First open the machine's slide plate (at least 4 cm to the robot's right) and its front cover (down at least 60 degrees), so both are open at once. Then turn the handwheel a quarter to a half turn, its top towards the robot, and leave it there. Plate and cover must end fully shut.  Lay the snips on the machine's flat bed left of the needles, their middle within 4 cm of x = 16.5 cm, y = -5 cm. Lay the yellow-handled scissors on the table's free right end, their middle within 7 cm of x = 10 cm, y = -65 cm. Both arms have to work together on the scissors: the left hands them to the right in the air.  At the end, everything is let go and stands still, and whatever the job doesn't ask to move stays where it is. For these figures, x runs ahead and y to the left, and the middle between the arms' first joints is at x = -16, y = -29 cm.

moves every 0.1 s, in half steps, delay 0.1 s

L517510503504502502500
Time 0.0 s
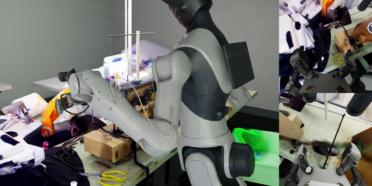C516 R567632694420557518523502597121e645614612 L433596519460559570586499550121e522601453

L531518506505504504500
L560538510509508506485e586508494
L582548514514512510485e618506499
L607570511515514507477
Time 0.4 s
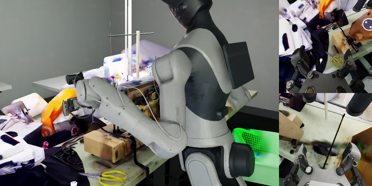C516 R567632694420557518523502597121e645614612 L441600521461553575589502545112e532603455

L617572514517516508485
L619572518520516508478
L617570522521514510485
L636582528517522510479e611358429
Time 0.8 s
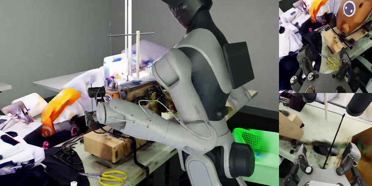C516 R567632694420557518523502597121e645614612 L459611524464540584592504538086e557602459

L663592539519528514486e599376454
L675590557519534516482e587406482
L681586570515538519489e568424490
L677576587512540521486e540438484
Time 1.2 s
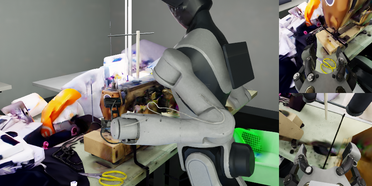C516 R567632694420557518523502597121e645614612 L474622529468532589595511530063e569588452

L663564596509538520491e512452475
L635546601504536519489e489476476
L600532596500528517493
L575522594498524521490
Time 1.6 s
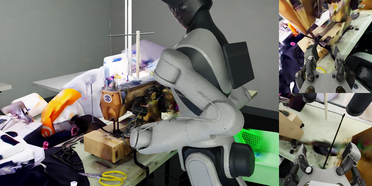C516 R567632694420557518523502597121e645614612 L502634549486526596596528506047e571583450

L571520597496524519493
L562516598495522518493
L555512598494522516500e461548510
L544506596491520516500e456554518
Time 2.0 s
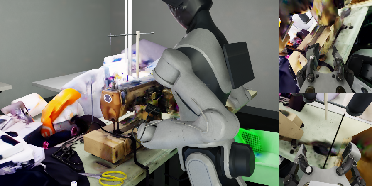C516 R567632694420557518523502597121e645614612 L513639565496529595592539492039e567589452

L538504595490520514500
L534502598488518511500
L527500600487516509500
L524498598490514510500
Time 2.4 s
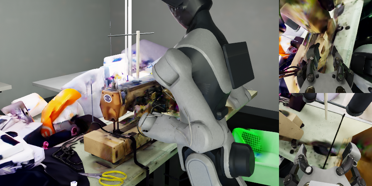C516 R567632694420557518523502597121e645614612 L521642583506540592586545475038e560601459

L522498592490514510500e449562564
L513506571493510507500e444548548
L506510554496510505500
L495520532497504502500
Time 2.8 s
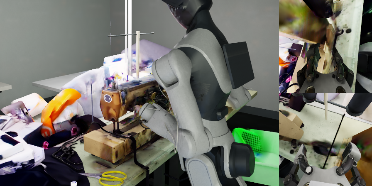C516 R567632694420557518523502597121e645614612 L524644599510547588581547465038e553611470

L489518522
L491512508e466506497
L498504504e471502493
hold
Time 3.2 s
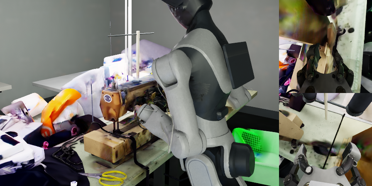C516 R567632694420557518523502597121e645614612 L522647602510547587581548465038e548614474

hold
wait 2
L500504500
L500508500
L498512501
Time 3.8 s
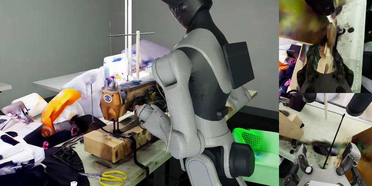C516 R567632694420557518523502597121e645614612 L522647602511547587580548464038e546614473

L498512501e473500492
L498510501e469500490
L502512499
L503510501
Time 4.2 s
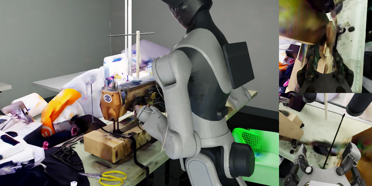C516 R567632694420557518523502597121e645614612 L522649602510547587580548464038e543614472

L503506501
L500506500
L500508500e482500495
L500508500e479500495
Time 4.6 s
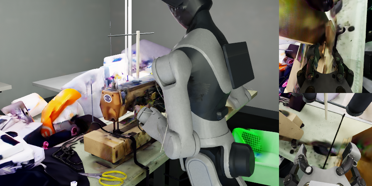C516 R567632694420557518523502597121e645614612 L522651603510547588581548465038e542614471

L502508499
L502512499
L500500500
L500500500500500500500
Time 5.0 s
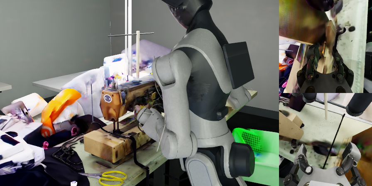C516 R567632694420557518523502597121e645614612 L522651603511547588580548465038e540614471

hold
hold
hold
hold
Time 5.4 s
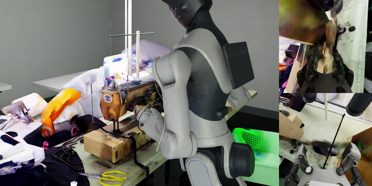C516 R567632694420557518523502597121e645614612 L522651603510546588580548465038e540614471

L509498492
L517496486498502501500
L524496481498506501500
L529496478501508502500
L538502474501508502500
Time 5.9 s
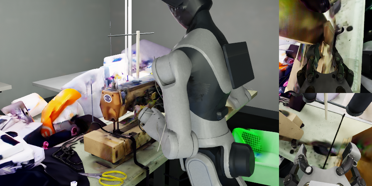C516 R567632694420557518523502597121e645614612 L524650600511547588579549464038e540612468

L543506471499508503500
L546512468499510503500
L548518467501510502500
L546522468502510503500
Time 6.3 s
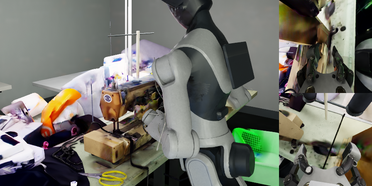C516 R567632694420557518523502597121e645614612 L531651595514546588576552460038e539609462

L543528468502512503500e481480472
L540532470499512503500e478484479
L535534473499510503500
L529534478502510503500
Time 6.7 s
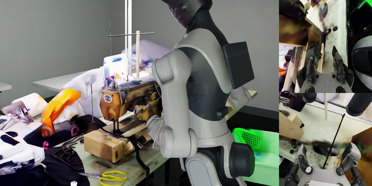C516 R567632694420557518523502597121e645614612 L538656590519545587571555456038e537605457

L527536479502510503500
L520532484499508503500
L515526487501506502500
L508514494
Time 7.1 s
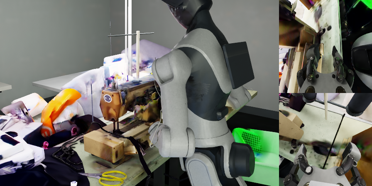C516 R567632694420557518523502597121e645614612 L543662586523544587567557453038e535604456

L503506498
hold
hold
hold
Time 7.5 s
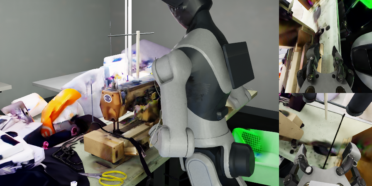C516 R567632694420557518523502597121e645614612 L544663585524544587567557452038e535604455

L496482505
L493468507500498500500
L475444505505494504500
L466430499508490509500
L451432500511486516500
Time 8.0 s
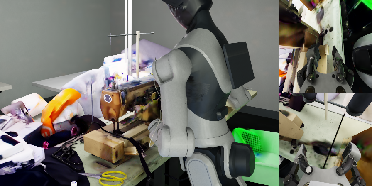C516 R567632694420557518523502597121e645614612 L541655586521543588567559455038e534603454

L444438500512486521500
L427462504506482530500
L415478510501478536500
L410486513499476537500
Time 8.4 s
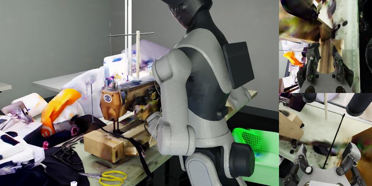C516 R567632694420557518523502597121e645614612 L527645587503540592559573466038e534600451

L406484516499474537500
L411488515497474534500
L417490513494476531500
L425496510491476526500e493524529
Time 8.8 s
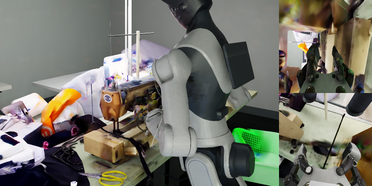C516 R567632694420557518523502597121e645614612 L508643589476540588544586473038e536603454

L428496508490476524500e490526531
L436498510490480521500
L441500509490480517500
L447506507492478513500
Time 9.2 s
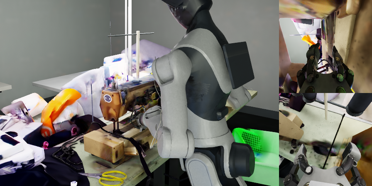C516 R567632694420557518523502597121e645614612 L494643590456541580533590472038e535608460

L451508510494476512500e491526540
L464514508496480508500e482520534
L476510511498486504500
L490506507498492501500
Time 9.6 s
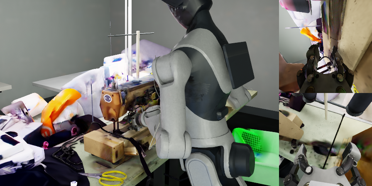C516 R567632694420557518523502597121e645614612 L484645590441541570531591472038e534612467

L498502504
hold
hold
hold
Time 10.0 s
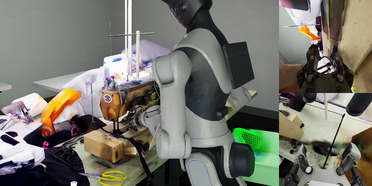C516 R567632694420557518523502597121e645614612 L483645591440541568531591473038e535613469

hold
R494494492502492503500 L500508500
R488490486506484508500 L498516497
R479482476507472514500 L499522498
R473478468509464520500e528474527 L499522498e473498496
R470472463512458521500e587412559 L509520506499502498500e470500502
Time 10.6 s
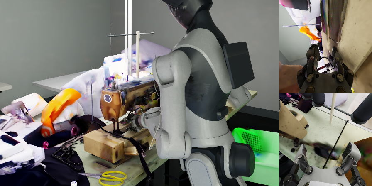C516 R563629691413549507508499600121e647611614 L483646591439539569531592475037e534613469

R473480458512456518500 L519518514496506498500
R472486449513450515500e588340610 L527518522496510498500
R468486442512444518500e547346618 L531518527496510498500
R467484438511442519500e513370617 L534518528496510498500
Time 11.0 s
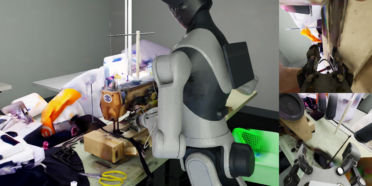C516 R557622686407535489485489598121e660594627 L485646595441538571529592474036e530614471

R467482438510442518500e483396609 L534518528495510496500e476506519
R469482441505446514500e466418599 L531518525495510496500e472504516
R472484452501454509500e455426589 L527518522494510499500
R470482460496458505500 L517508508494506499500
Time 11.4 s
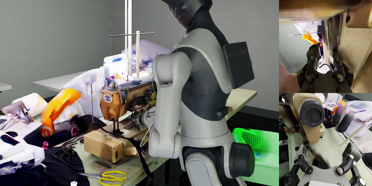C516 R549618676412524459455481587121e657574645 L490646601445539574528592473036e527615474

R466480458491456501500 L509496499
R469482458485458489500 L505498494
R470498446476452475500e324372582 L502498496e486496497
R471506444475458474495 Le484496499
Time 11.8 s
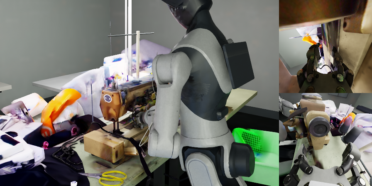C516 R542611667428516432430491571121e636550664 L492647601447541574528591470037e526615475

R475506457478468479495
R486502473483480485500
R486500483488486489500
R493502490494492495500
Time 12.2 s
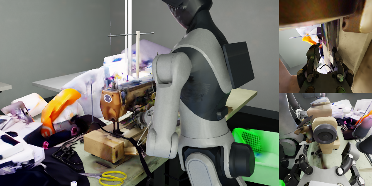C516 R538611660442513420420508559117e618544669 L492646602447541574528591470037e525615475

R497502495
hold
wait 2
R492500491
R485500481
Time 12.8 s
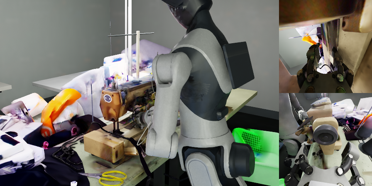C516 R537611660443513419419509558117e615544670 L492646601447541574528591470037e525615475

R478500469
R474498462
R477496467
R483494475
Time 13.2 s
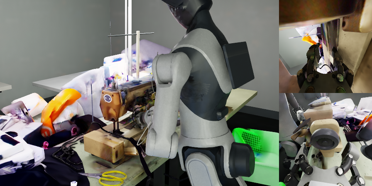C516 R533612654443513419419509558117e615544670 L492646601447541574528591470037e525615475

R489496488500500500460
R495496493500500500460
R499498498501500502470
R497496499501500502483
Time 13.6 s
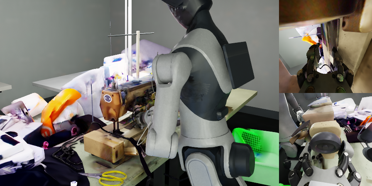C516 R532612652444514419419509558092e614543670 L492646601447541574528591470037e525615475

R497496499500500500483
R497496499500500500483
R497496499
R497496499
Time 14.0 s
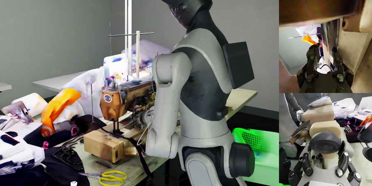C516 R532612652444514419419509558092e614543670 L492646601447541574528591470037e525615475

R497496499
R497496499
R497496499
R497496499
R497496499
R497496499
R497496499506500508490
R496496501510500515490
R496496501518500526490
R496496501525500536490
R496496501528500541490
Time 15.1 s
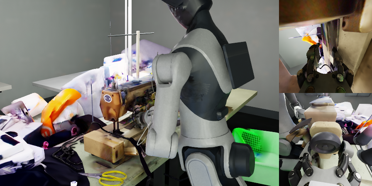C516 R532612652442514420419493558092e617544670 L492646601447541574528591470037e525615475

R496496501531500542490
R497496502531502542490
R497496502531502542490e535522495
R496496501531502542490e533524495
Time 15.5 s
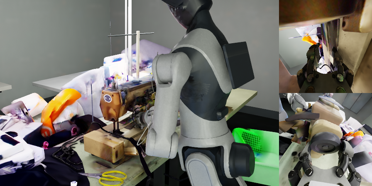C516 R531611653438513423428453550092e622547669 L492646601447541574528591470037e525615475

R496496501529502543490
R496496501528500541490
R496496501528500541490
R496496501530502540490
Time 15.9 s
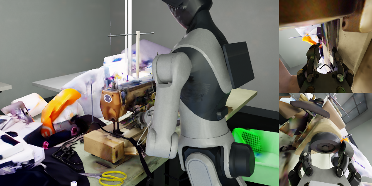C516 R530610653435511425444426538092e626550668 L492646601447541574528591470037e525615475

R496496501530502540490
R496496501528502541490
R496496501529500543490
R496496501528502541490
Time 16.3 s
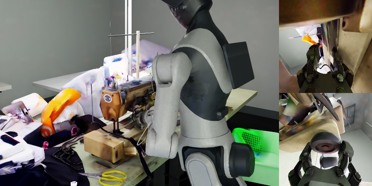C516 R530608653432508427469407519092e627552668 L492646601447541574528591470037e525615475

R496496501530502540490
R496496501530502540490
R496496501527500540490
R496496501524500535490
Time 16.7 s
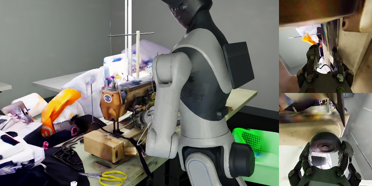C516 R531607653430503429498400498092e627554668 L492646601447541574528591470037e525615475

R496496501520500530490
R496496501515500521490
R496496501510500515490
R496496501506502508525
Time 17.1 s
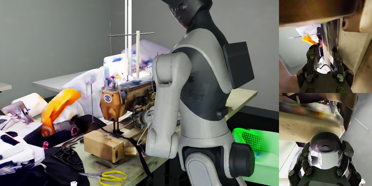C516 R531607653430500429517403484092e626555669 L492646601447541574528591470037e525615475

R496496501502502503525
R499498498498500501519
hold
hold
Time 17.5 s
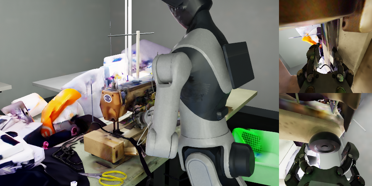C516 R530606653430499429520403483115e626555669 L492646601447541574528591470037e525615475

hold
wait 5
R510500515 L500506500
R521500527 L500512500
R523502533494502487500 L500516500
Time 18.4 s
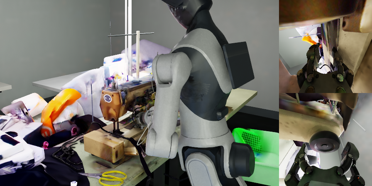C516 R532606654430498429520403483115e626556668 L492646601447541574528591470037e525615475

R520502530485500479500 L502520499
R517498525481500476500 L494520487497498499500
R515500521481500472500 L486518476496494498500
R514498520477500467500 L478518464496492498500
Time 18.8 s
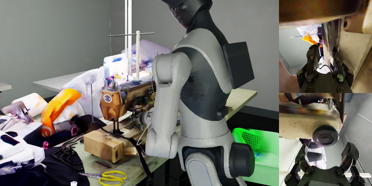C516 R536607660430502428501400496115e628556668 L490646601446539574528592473036e524615474

R514498520473502465500 L473518458494490499500e490486475
R512498518476502468500 L472520456494490499500e487486475
R511498516479500473500 L473518458494492499500
R506498513486500480500 L476518461494492499500
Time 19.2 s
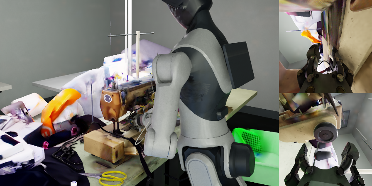C516 R538608663430505428480403513115e630555667 L486646595442539572530592474036e523613470

R505500507490500485500 L478518461494492499500
R502500503494500492500 L489510476496496498500
L499502488
L504496495
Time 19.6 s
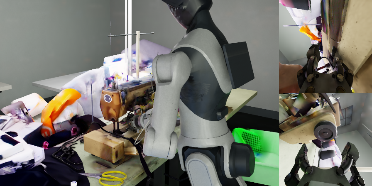C516 R538608665431507428471406519115e630554667 L482646591439539569531592475036e522611468

L504488499
L501490502
hold
hold
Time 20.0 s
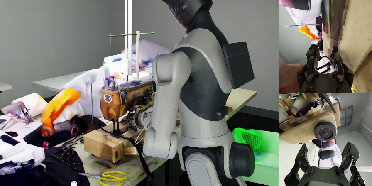C516 R538608665431507428471406519115e630554667 L483645590440541569531591474037e522611467

hold
L512496499502508499500
L523490499502516496500
L549488493505524489500
L568488492509528484500
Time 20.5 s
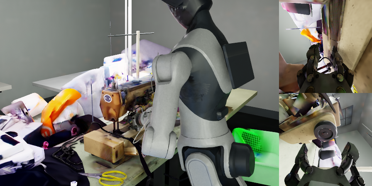C516 R538608665431507428471406519115e630554667 L487644591446541574532591473037e521609464

L581494491512530479500
L588498490514530474500
L591502488511528466492
L590502489508526463492
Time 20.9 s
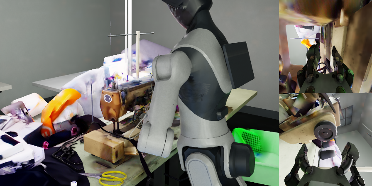C516 R538608665431507428471406519115e630554667 L504642590470540587541587474036e518602457

L583502489503520462484
L575502490499518460488
L574502491497518456483
L569506491495516457489
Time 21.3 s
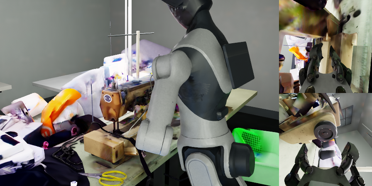C516 R538608665431507428471406519115e630554667 L524643589500544590563570466016e517599453

L568514492493514461490
L568522490491514465500
L567536488490514471493
L567548488489512476500
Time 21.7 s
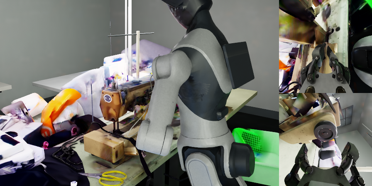C516 R538608665431507428471406519115e630554667 L537647587519546587574552456001e517599453

L555558489488512482500
L547560487490510485500
L529564490495508493500
L522568490498508497500
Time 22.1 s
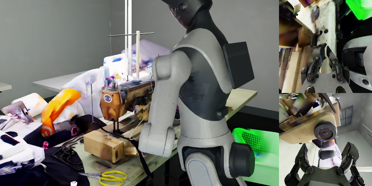C516 R538608665431507428471406519115e630554667 L547658584531549581576539448000e519602456

L502558499
L488544508
L480526516
L478516518
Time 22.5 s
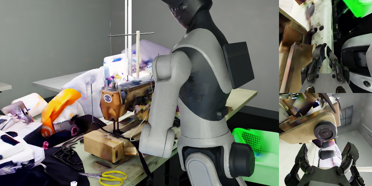C516 R538608665431507428471406519115e630554667 L547668584533550580574538445000e519605459

L486506512
L493502505
hold
hold
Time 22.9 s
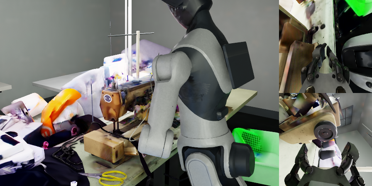C516 R538608665431507428471406519115e630554667 L545670586533550580574538445000e518606461

L496486505500498500500
L493470507500494500500
L488458511501492502500
L484454511501492502500
L475452520505492504500
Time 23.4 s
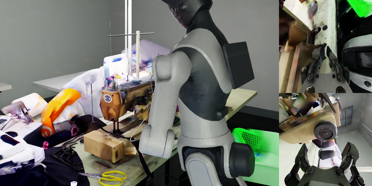C516 R538608665431507428471406519115e630554667 L544663587530551581577538448000e519606460

L471452522506492505500
L468456524505490507500
L467458525505490507500
L465462527503490505500
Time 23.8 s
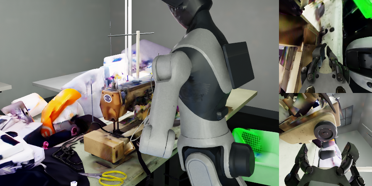C516 R538608665431507428471406519115e630554667 L539656591524550583578542453000e519606460

L462464529503490505500
L463470530506490505500
L464476529506492505500
L468484524503492505500
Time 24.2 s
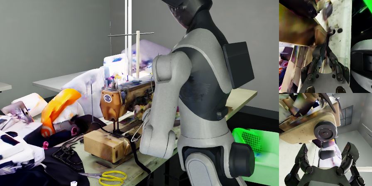C516 R538608665431507428471406519115e630554667 L532650596517548586579545459000e520607462

L470490523502494506500
L478494518502496503500
L480496514502496503500
L482496512
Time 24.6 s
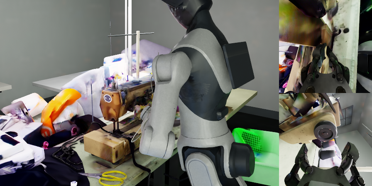C516 R538608665431507428471406519115e630554667 L527649600513547587579548462000e519609465

L482498512501496502500
L488498508
L494500502
L494498502
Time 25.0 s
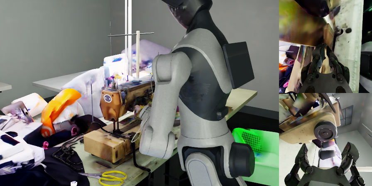C516 R538608665431507428471406519115e630554667 L526648602512547588580548464000e520610466

L492498503
L492498503
L494498502
L494498502
L494498502
L494498502
L492498503
L501494487
L508490473
L514486449
L512484436502498496500
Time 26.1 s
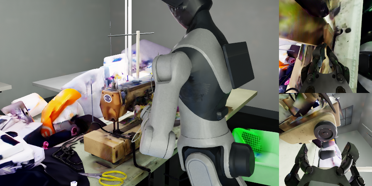C516 R538608665431507428471406519115e630554667 L526647598510546588580549465000e519607462

L489478417508494490500
L469478402509492484500
L454480394509490484500
L451480393508490483500
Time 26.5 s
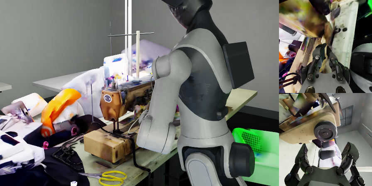C516 R538608665431507428471406519115e630554667 L523641583510539592585544472000e516592448

L446486396505494482500
L441488400502496482500
L435494406499496484500
L436498410496498483500
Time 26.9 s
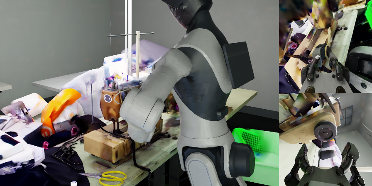C516 R538608665431507428471406519115e630554667 L511636563509532594592533480000e503565441

L433502413493500483500
L438510414488504482500
L433516406481502484514
L419508410483494485506
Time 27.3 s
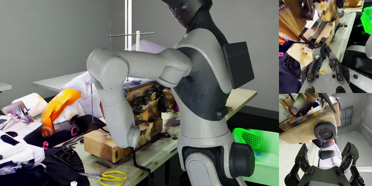C516 R538608665431507428471406519115e630554667 L495635544512534593597517482002e479537459

L418508413480488489506
L422512415476486490500
L428514416470484492508e494448541
L426516417467482494507e495450542
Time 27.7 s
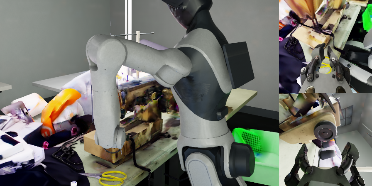C516 R538608665431507428471406519115e630554667 L479637527506548588599506490008e477526466

L431520417462480494513
L431522417458476495509
L433522417456476496514
L436522418456476496510
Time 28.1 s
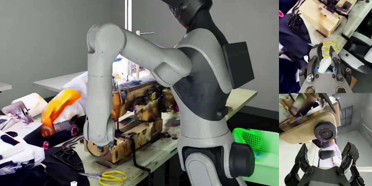C516 R538608665431507428471406519115e630554667 L466642510495571571600500506023e477518474

L436526428456478496513
L435528438456482496508e499482527
L435538458455490495511e492498527
L430546473457492493507
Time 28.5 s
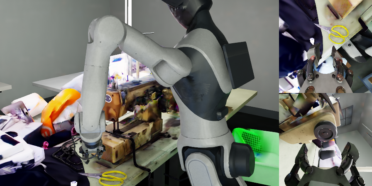C516 R538608665431507428471406519115e630554667 L454648497491588547598500519036e476514481

L429558495456498492508
L432570508454504490505
L441566521460508491505
L453560520465508492500
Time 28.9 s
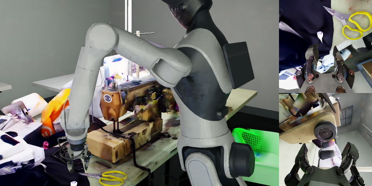C516 R538608665431507428471406519115e630554667 L440660494495599516598501521045e470520490

L467544515475506493500e478550546
L476534511482504495500e484540530
L487518506491502497500
L498506504
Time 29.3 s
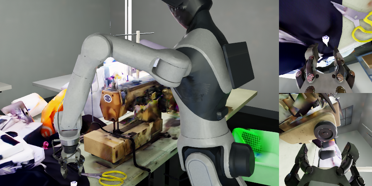C516 R538608665431507428471406519115e630554667 L434667496500600500598500518047e466529499

hold
hold
hold
L502506499500498500500
L500510500
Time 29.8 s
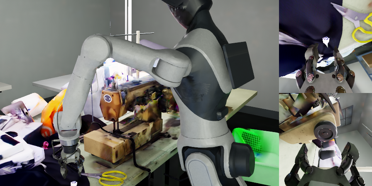C516 R538608665431507428471406519115e630554667 L434668497500600499598500518047e465530500

L500512500500496500500
L500510500
L499510498500496500500
L499510498
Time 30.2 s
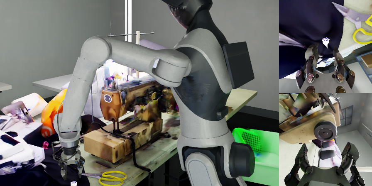C516 R538608665431507428471406519115e630554667 L434670497501600499598500520047e465532500

L500512500500496500500
L500510500
L500510500500496500500
L499510498
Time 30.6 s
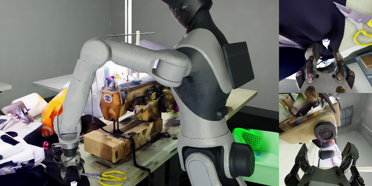C516 R538608665431507428471406519115e630554667 L434671497501600499598500522047e465534501

L500512500500496500500
L500510500
L500510500500496500500
L497510499
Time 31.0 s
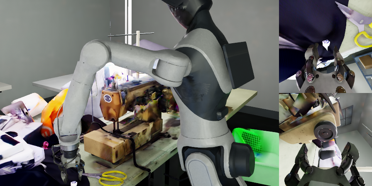C516 R538608665431507428471406519115e630554667 L434673497501600499597500524047e464535501

L500512500
L500510500500498500500
L500510500
L500510500
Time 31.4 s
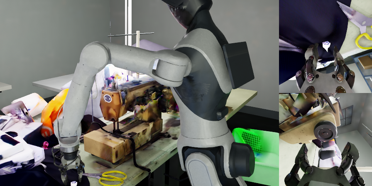C516 R538608665431507428471406519115e630554667 L433675497501600499597500525047e464537501

L502512499
L500510500e499508488
L500510500e498508487
L500510500
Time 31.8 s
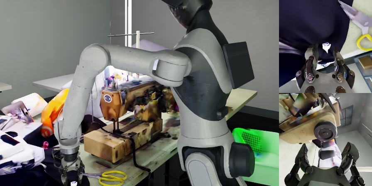C516 R538608665431507428471406519115e630554667 L434677497501600499597500526047e464539500

L500512500
L499510498
L500508500
L500506500
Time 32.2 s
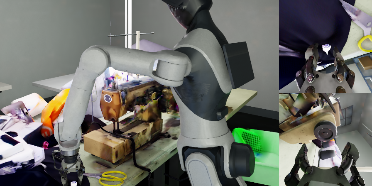C516 R538608665431507428471406519115e630554667 L434679496501600499597500526047e463541500

L498508501
L498508501
L501508502
L501506502
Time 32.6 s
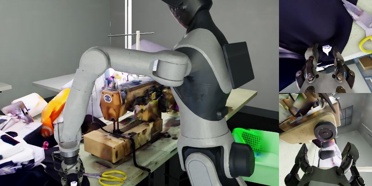C516 R538608665431507428471406519115e630554667 L433680496501600499597500526047e463542500

L501508502
L500500500
L500500500
hold
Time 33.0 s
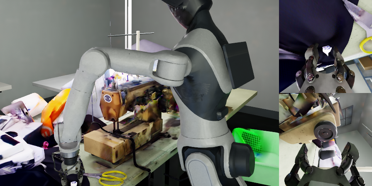C516 R538608665431507428471406519115e630554667 L433681496501600499597500526047e463542500

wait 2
L500498500
L500498500500500500462
L500498500500500500462
L502502499500500500472
L506502498499500498483
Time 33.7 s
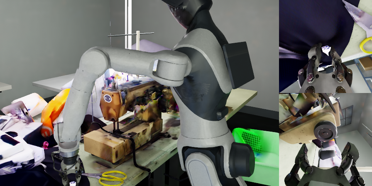C516 R538608665431507428471406519115e630554667 L433680497500600499597500526027e463542500

L504502499499500498483
L503502498500500500483
L502490499
L502476499
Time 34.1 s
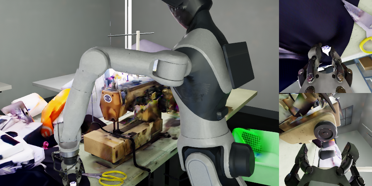C516 R538608665431507428471406519115e630554667 L433680497500600499597500526027e463541500

L502452499
L501434502
L498454504
L492480503e506484484
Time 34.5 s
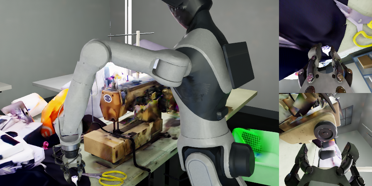C516 R538608665431507428471406519115e630554667 L435672497501600499597499526027e465534498

L494496499e503498486
L495498503
L493498505
L495498503
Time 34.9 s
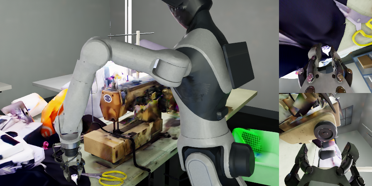C516 R538608665431507428471406519115e630554667 L435671496501600499597499526027e465533496

L494498502
L497498502
hold
hold
hold
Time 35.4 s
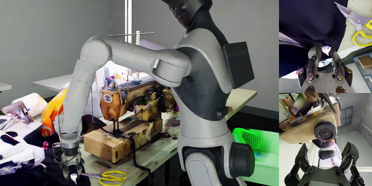C516 R538608665431507428471406519115e630554667 L434670497500600499597500526027e465532496

hold
L503492501499492498490
L504482499499482498490
L507466503502466499490
L512456499501456497490
L513448501501450497490
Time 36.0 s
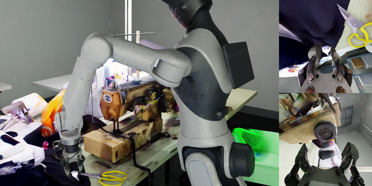C516 R538608665431507428471406519115e630554667 L436666497502600499591499542027e467528494

L511446502502448499490
L512446504502450499490e525460456
L513448505501450497490e527464455
L515454514502452496490
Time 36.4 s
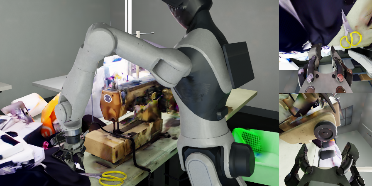C516 R538608665431507428471406519115e630554667 L439656498504600500569498572027e471520488

L515458519502456496490
L520462525502458496490
L522464531504456495490
L531468556504452492490
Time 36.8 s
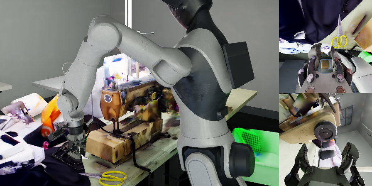C516 R538608665431507428471406519115e630554667 L443647502506600503542495591027e475515483

L539474578505450489490
L547482604509454489490e502508482
L547488611509456489490e495518482
L550490616513456487490
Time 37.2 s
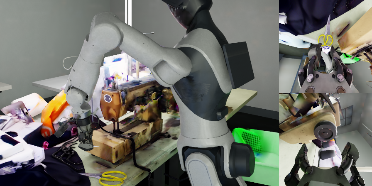C516 R538608665431507428471406519115e630554667 L451643518511599509506491599027e476514481

L550492611510458486490
L548502591508470490490
L547510575505480494490
L547520555501490494490
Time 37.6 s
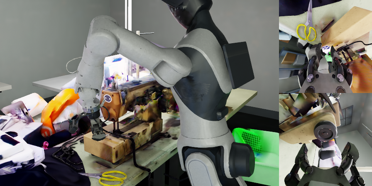C516 R538608665431507428471406519115e630554667 L460642539514597519478485596027e474518482

L546524546
L537522533e485520517
L531518525e488520511
L518512512
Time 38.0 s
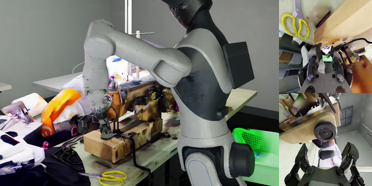C516 R538608665431507428471406519115e630554667 L467646548515597519476485596027e471521486

L509506503
hold
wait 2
L501504502
L502508503
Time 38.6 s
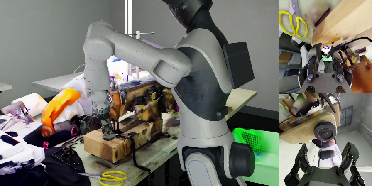C516 R538608665431507428471406519115e630554667 L469647549516597519476485596027e470522487

L501510502
L501512502
L501508502
L500506500
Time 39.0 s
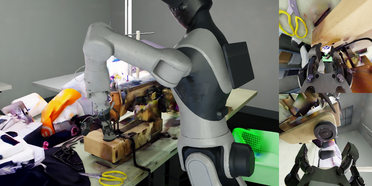C516 R538608665431507428471406519115e630554667 L469648549516597519476485596027e469523488

L498504501
L498506501
L498506501
L500506500
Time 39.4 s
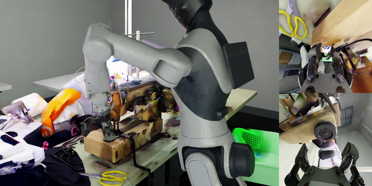C516 R538608665431507428471406519115e630554667 L469649550516597519476485596027e469524488

L500506500
L499508498
L497508499
L497506499
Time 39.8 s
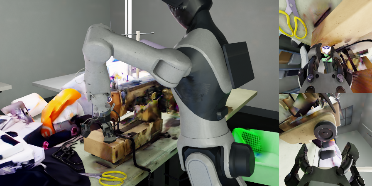C516 R538608665431507428471406519115e630554667 L470650550516597519476485596027e469524489

L500500500
L500500500
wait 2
L500500500500500500520
L500500500500500500520
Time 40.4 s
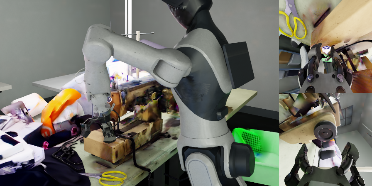C516 R538608665431507428471406519115e630554667 L469651550516597519476485596028e469525489

L500500500500500500516
hold
hold
hold
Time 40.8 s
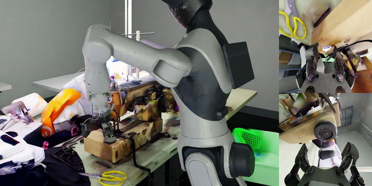C516 R538608665431507428471406519115e630554667 L469651550516597519476485596045e469524489

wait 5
L495486493
L492474488
L487470475499504503500
L490472461496508505500
L494488431491518511500
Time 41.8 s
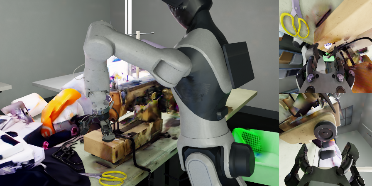C516 R538608665431507428471406519115e630554667 L468646546515597518479486597045e471522485

L497504407487526516500
L504516396486528515500
L506518399486528515500
L513536413486522512500
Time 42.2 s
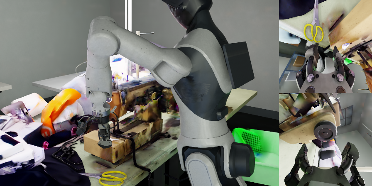C516 R538608665431507428471406519115e630554667 L467647528507600507499493600045e474518479

L519552429490518510500e494524485
L530572452493510505500e479554488
L538586471497504499500
L536580485499502498496
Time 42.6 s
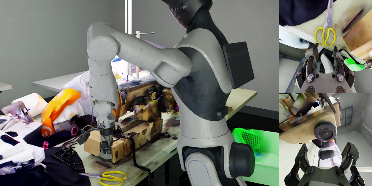C516 R538608665431507428471406519115e630554667 L470659516500600501510499600045e473523477

L531570488
L525554495
L518542495
L509522499
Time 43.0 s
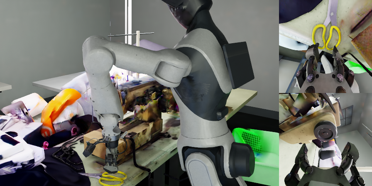C516 R538608665431507428471406519115e630554667 L475671514500600500510500599042e468533480

L503508498
hold
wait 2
L500504500
L499508498
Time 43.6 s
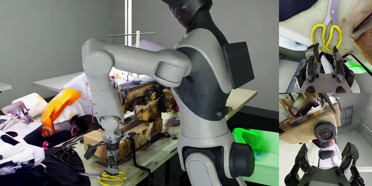C516 R538608665431507428471406519115e630554667 L476673514500600500510500599042e467536481

L497510499500498500500
L498510501
L498510501
L500512500
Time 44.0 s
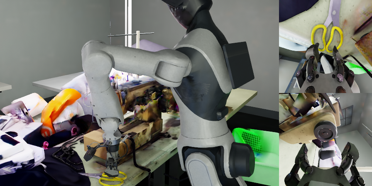C516 R538608665431507428471406519115e630554667 L476675514500600500509500600042e467537481

L500512500
L500510500500498500500
L500510500
L500510500
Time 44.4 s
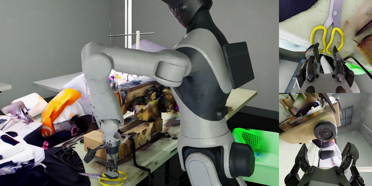C516 R538608665431507428471406519115e630554667 L475677514500600500509500600042e466539482

L500510500
L498510501
L501512502
L501512502
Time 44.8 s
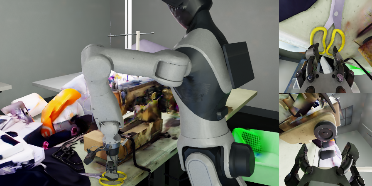C516 R538608665431507428471406519115e630554667 L475679514500600500509500600042e466541483

L500510500
L500510500
L500508500
L501506502
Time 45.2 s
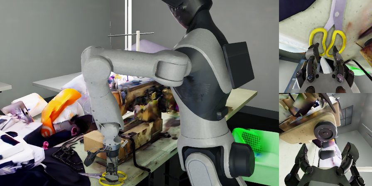C516 R538608665431507428471406519115e630554667 L475681514500600500509500600042e465542484

L501504502
L501504502e495500518
L500506500e496498519
L499506496
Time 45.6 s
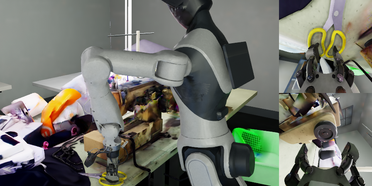C516 R538608665431507428471406519115e630554667 L476682514500600501509499600042e465543486

L499506496
L500500500
hold
L500498500
L500496500
hold
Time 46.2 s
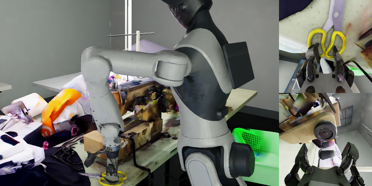C516 R538608665431507428471406519115e630554667 L475682515500600500509500600042e465542487

hold
L502498496
L502498496500500500460
L502498499500500500460
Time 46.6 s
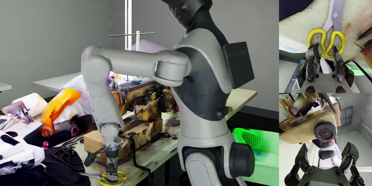C516 R538608665431507428471406519115e630554667 L475682514500600500509500600036e465542487

L500500500500500500471
L500500500500500500472
L500500500500500500472
L500500500500500500472
L513496494
L528492488
L541484482
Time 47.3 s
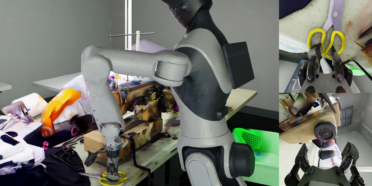C516 R538608665431507428471406519115e630554667 L478681513500600500509500600029e465541486

L538480481
L525484487
L508464487
L498442482
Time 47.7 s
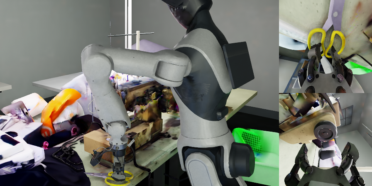C516 R538608665431507428471406519115e630554667 L483678510501600500509500600029e466539482

L495458489
L494484499
hold
hold
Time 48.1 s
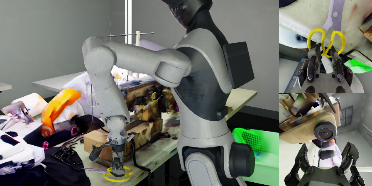C516 R538608665431507428471406519115e630554667 L482671508500600500509500600029e469533478

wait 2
L490486500
L478474500
L456448503
L440428505
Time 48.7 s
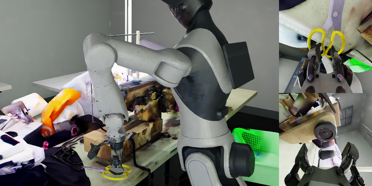C516 R538608665431507428471406519115e630554667 L480668508502600500508500600029e471528478

L424414506
L420408504
L421406508501504509490e549426493
L424406516502506511490e549436493
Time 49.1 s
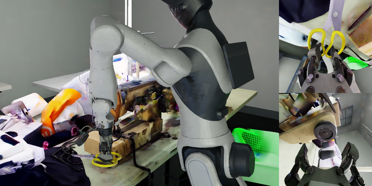C516 R538608665431507428471406519115e630554667 L468651509502600500509500600029e478513478

L434400531505514514490
L435394540506522520490
L448390555508532526490
L457388564510536532490
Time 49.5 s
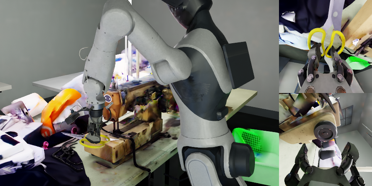C516 R538608665431507428471406519115e630554667 L456632515492600504522498598029e488501477

L468386563514540531490e576456472
L475386559518542529490e580468457
L483398546520536525490
L491410536519532521490
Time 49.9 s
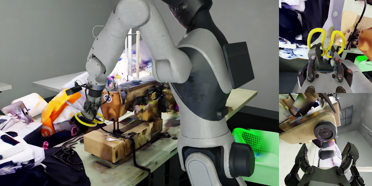C516 R538608665431507428471406519115e630554667 L450610527475595519549495587029e503492472

R504482499499500498500 L496416527520532518490
R506462498495498496500 L497416524521532517490
R513426501491500494500 L501416519523532516490
R517402500488500494500 L502414518526534516490e553526439
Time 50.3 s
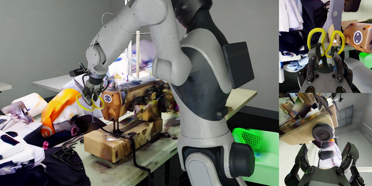C516 R540603664432508427467408521115e634554666 L450594534473588540570490571029e516492464

R515382497487502495500 L503410515527536515490e547536438
R512374492485500493500 L506408515531536513490
R501376480485500493492 L506412515531536513490
R491386470485500493492 L508416519529534514490
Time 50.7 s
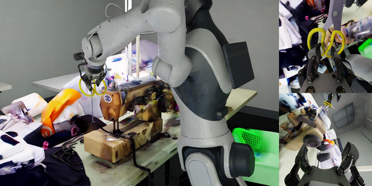C516 R542580662433505426457416533113e647557659 L453575538481573565589485543029e524499453

R483398454483498492485 L514424524527534511490
R474404445482498491489 L518430529527534508490
R466410433482498488481 L522438536526534506490
R462412427481496486486 L528442544528534505490e456562465
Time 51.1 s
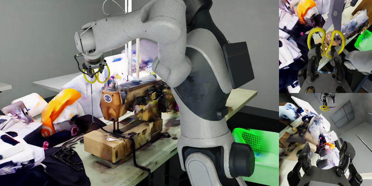C516 R538564654433501425451424543097e650560657 L457563543494561579597484519029e522506447

R460414421480496485479 L546450563528538502490e434576468
R459418419481496484486 L560452580532544500490
R459422419481494484482 L572466594528544495490
R457428420481494484489 L575482602526542492490
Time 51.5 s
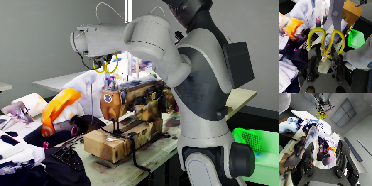C516 R528546637434496425441441555071e647556659 L469553559521542588598484485029e506525444

R451436417479494480487 L582492606526544489490e354698538
R447440415478494479492 L582490606527544486490e347794595
R439450411474494477494 L586478608530544487490e375764639
R435458409473494475500 L586470608531544488490e411696663
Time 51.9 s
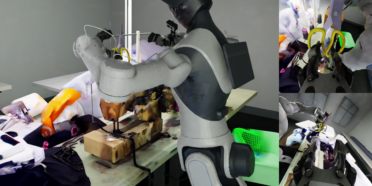C516 R518534624435491425434459563058e640547662 L482554576543531585590481461028e485553452

R442474419476494475500 L574474590525536490490e447614638
R450482430481494479500 L553484566517526493490
R463488450487496485500 L532492543511516495490
R474492462492496488500 L525496533508512494490
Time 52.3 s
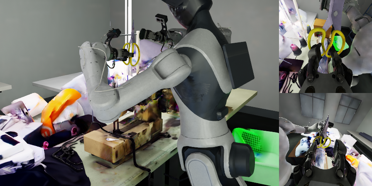C516 R507528610435487425428481566057e629534664 L495551592563516576578483439029e474577476

R488496479495498493500 L512496518505508497490
R496500491 L505496507
L498496501
hold
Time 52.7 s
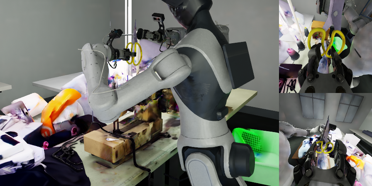C516 R505528606435488425426486566057e625530664 L498551595566513574575484436029e473580481

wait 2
R490496485
R477494474
R470494460
R462496456
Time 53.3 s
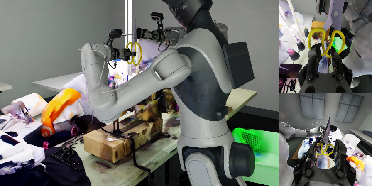C516 R502527603435488425427486566057e622528664 L498550595567513574575484435029e473580481

R467496459
R474498469
R487498485500500500460
R494500495498500501460
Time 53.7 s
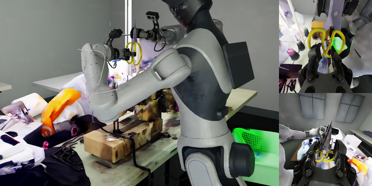C516 R497526596435488425426486566051e615523663 L498550595567513574575484435028e473580481

R498500501498500501460
R500502500500500500470
R500500500500500500470
R500500500500500500470
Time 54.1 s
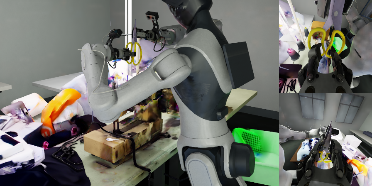C516 R496526596435487425426486566031e614522663 L498550595566513574575484436028e473580481

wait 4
L502500499500500500514
L502500499500500500513
L502500499500500500511
L496502501
L496502501
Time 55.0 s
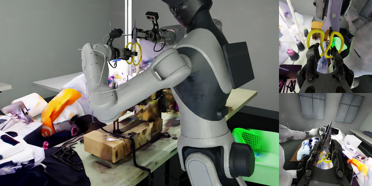C516 R496526596435488425426486566031e614522663 L498550595567512573574484435040e473580481

L496502501
hold
L489500488
L479496476
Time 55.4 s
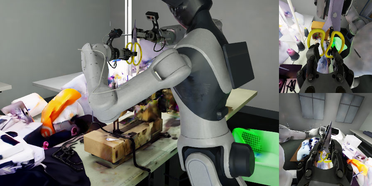C516 R496526596435487425426486566031e614522663 L498550594567513573574484435040e473579480

L462494463500494500500
L453494452500488500500
R512502514 L441492439500478500500
R524504527 L434490429500474500500e540482417
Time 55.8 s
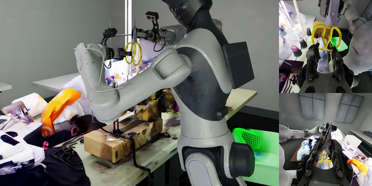C516 R497526596435487425426486566031e616523663 L490548586562512577578484440040e475576472

R540510558501502494490 L439494433498476501500e541486428
R553514577503506491490 L449496443500480500500
R560512602504512485490 L462496458500484500500
R563512612505514479490 L471498469497488499500
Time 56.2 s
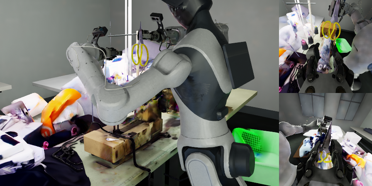C516 R505529607434493425426489567031e627530664 L478546574549512586587484453040e482572459

R565510623505516479490 L486500483499494498500e511514495
R566510627507518478490 L495500493e504526509
R564516626506518477490
R562520622507518475490
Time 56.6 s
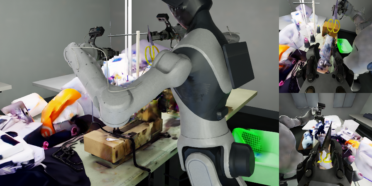C516 R519534630427511432432499573031e642542661 L475546571546513588589484456040e484573456

R556536617507518471490
R553548612508518470490 Le499520513
R544568606509520467490 Le499524516
R537578600509522464490
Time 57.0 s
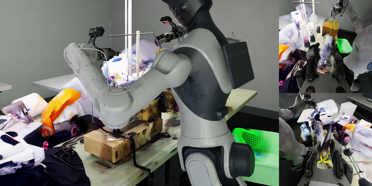C516 R531544652425532443442508581031e646551659 L475547571546513588588483456040e484575457

R534590595511522459490
R533596594511522459490
R532602592511522459490
R532604589511522456490 Le499522516
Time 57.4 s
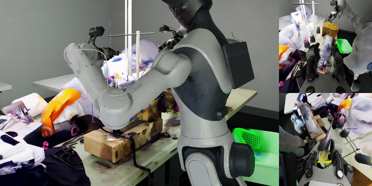C516 R540561671429557458458515590031e646552659 L475546571546512588588483456040e484576458

R535608576511520456490 Le499522516
R536610563511520459490
R538616542511518459490
R541620525511518459490
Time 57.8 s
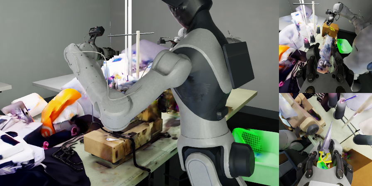C516 R548584687446581475480517597031e645550660 L475546571546512588588484456040e484578460

R543624499509516460490
R543628485508516463490 Le499516513
R544632472507516464490 Le499518513
R546632464507516464490
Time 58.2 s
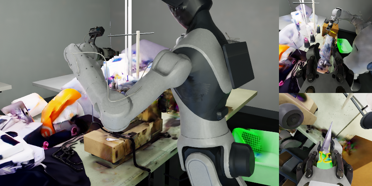C516 R556605687465593486495513599031e645552660 L475546571546513588588483456040e484579460

R546634461507514464490
R546634461507514464490
R540634463506510467490
R534632465506508469490
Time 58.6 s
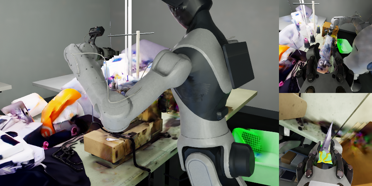C516 R563630680484599495511507599031e642550662 L475546571546512588588484456040e484580461

R526628467505504475490
R518622470501502480490
R508618473501500487490
R497616475500498493490
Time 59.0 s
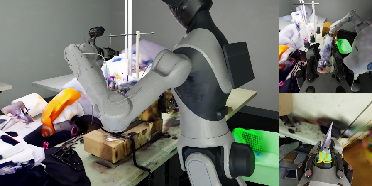C516 R564656674497600499516502599031e624545668 L475546571546512588588483456040e484580461

R497600475498496494490
R499584481499498496490
R498562487
R500546490
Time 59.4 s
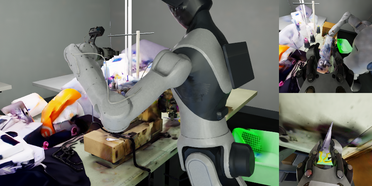C516 R563671671498600498516502599031e612549671 L475546571546512588588483456040e484580461

R501524494
R502508499
hold
hold
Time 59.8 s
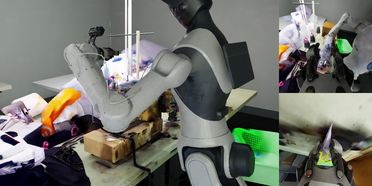C516 R563676669498600498516502599031e608552671 L475546571546512588588483456040e484580461

hold
R501506502
R501510502
R502514499
R502512499e476496500
R502510499e476492500
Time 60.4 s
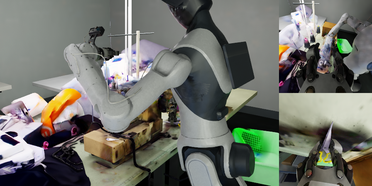C516 R563678669498600498516503599030e607552671 L475546571546512588588483456040e484580461

R502504503
R501502504
R501504502
R501504502501500497524
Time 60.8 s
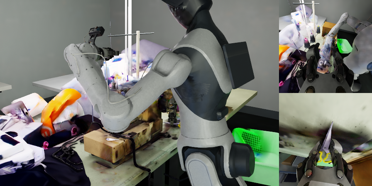C516 R563678670498600498515502599030e604552671 L475546571546512588588483456040e484580461

R503502501501500497524e487496499
R501500502500500500521
R504500502500498500505
hold
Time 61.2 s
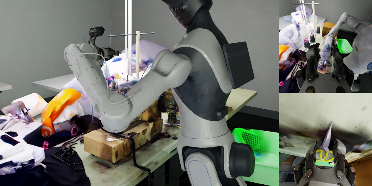C516 R563679670499600498515502599053e603551671 L475546571546512588588483456040e484580461

hold
hold
hold
hold
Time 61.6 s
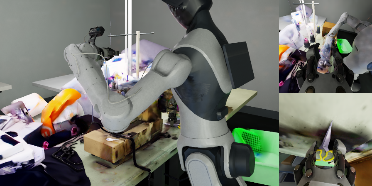C516 R563679670499600498515502599053e603551671 L475546571546512588588483456040e484580461

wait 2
R499486498
R499470498
R502448506
R505434511
R508422519
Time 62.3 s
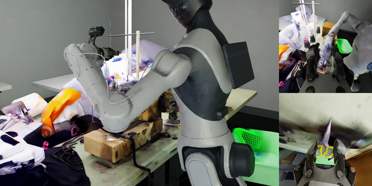C516 R564672670500600497515503599053e607547670 L475546571546512588588483456040e484580461

R513416525
R513426525
R508440522
R506454515
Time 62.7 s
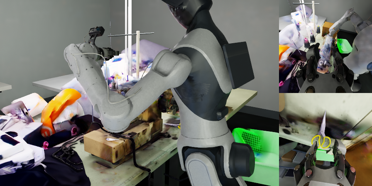C516 R567657674500600497515503599053e618540669 L475546571546512588588483456040e484580461

R505462514
R503480508
R499492503
hold
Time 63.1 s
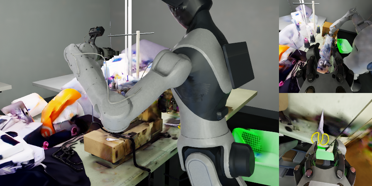C516 R567651676499600498515502599053e623538667 L475546571546512588588483456040e484580461

hold
hold
hold
hold
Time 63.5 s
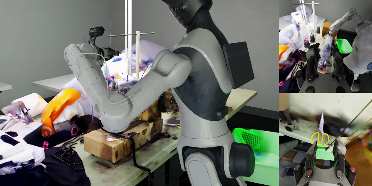C516 R567651675499600498515502599053e623538667 L475546571546512588588483456040e484580461

hold
hold
hold
hold
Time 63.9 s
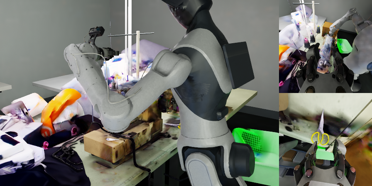C516 R567651676499600498515502599053e623538667 L475546571546512588588483456040e484580461

hold
hold
hold
hold
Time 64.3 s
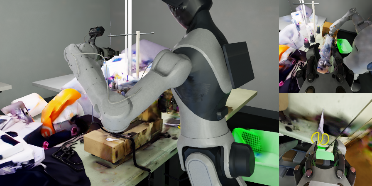C516 R567651676499600498515502599053e623538667 L475546571546512588588483456040e484580461

done
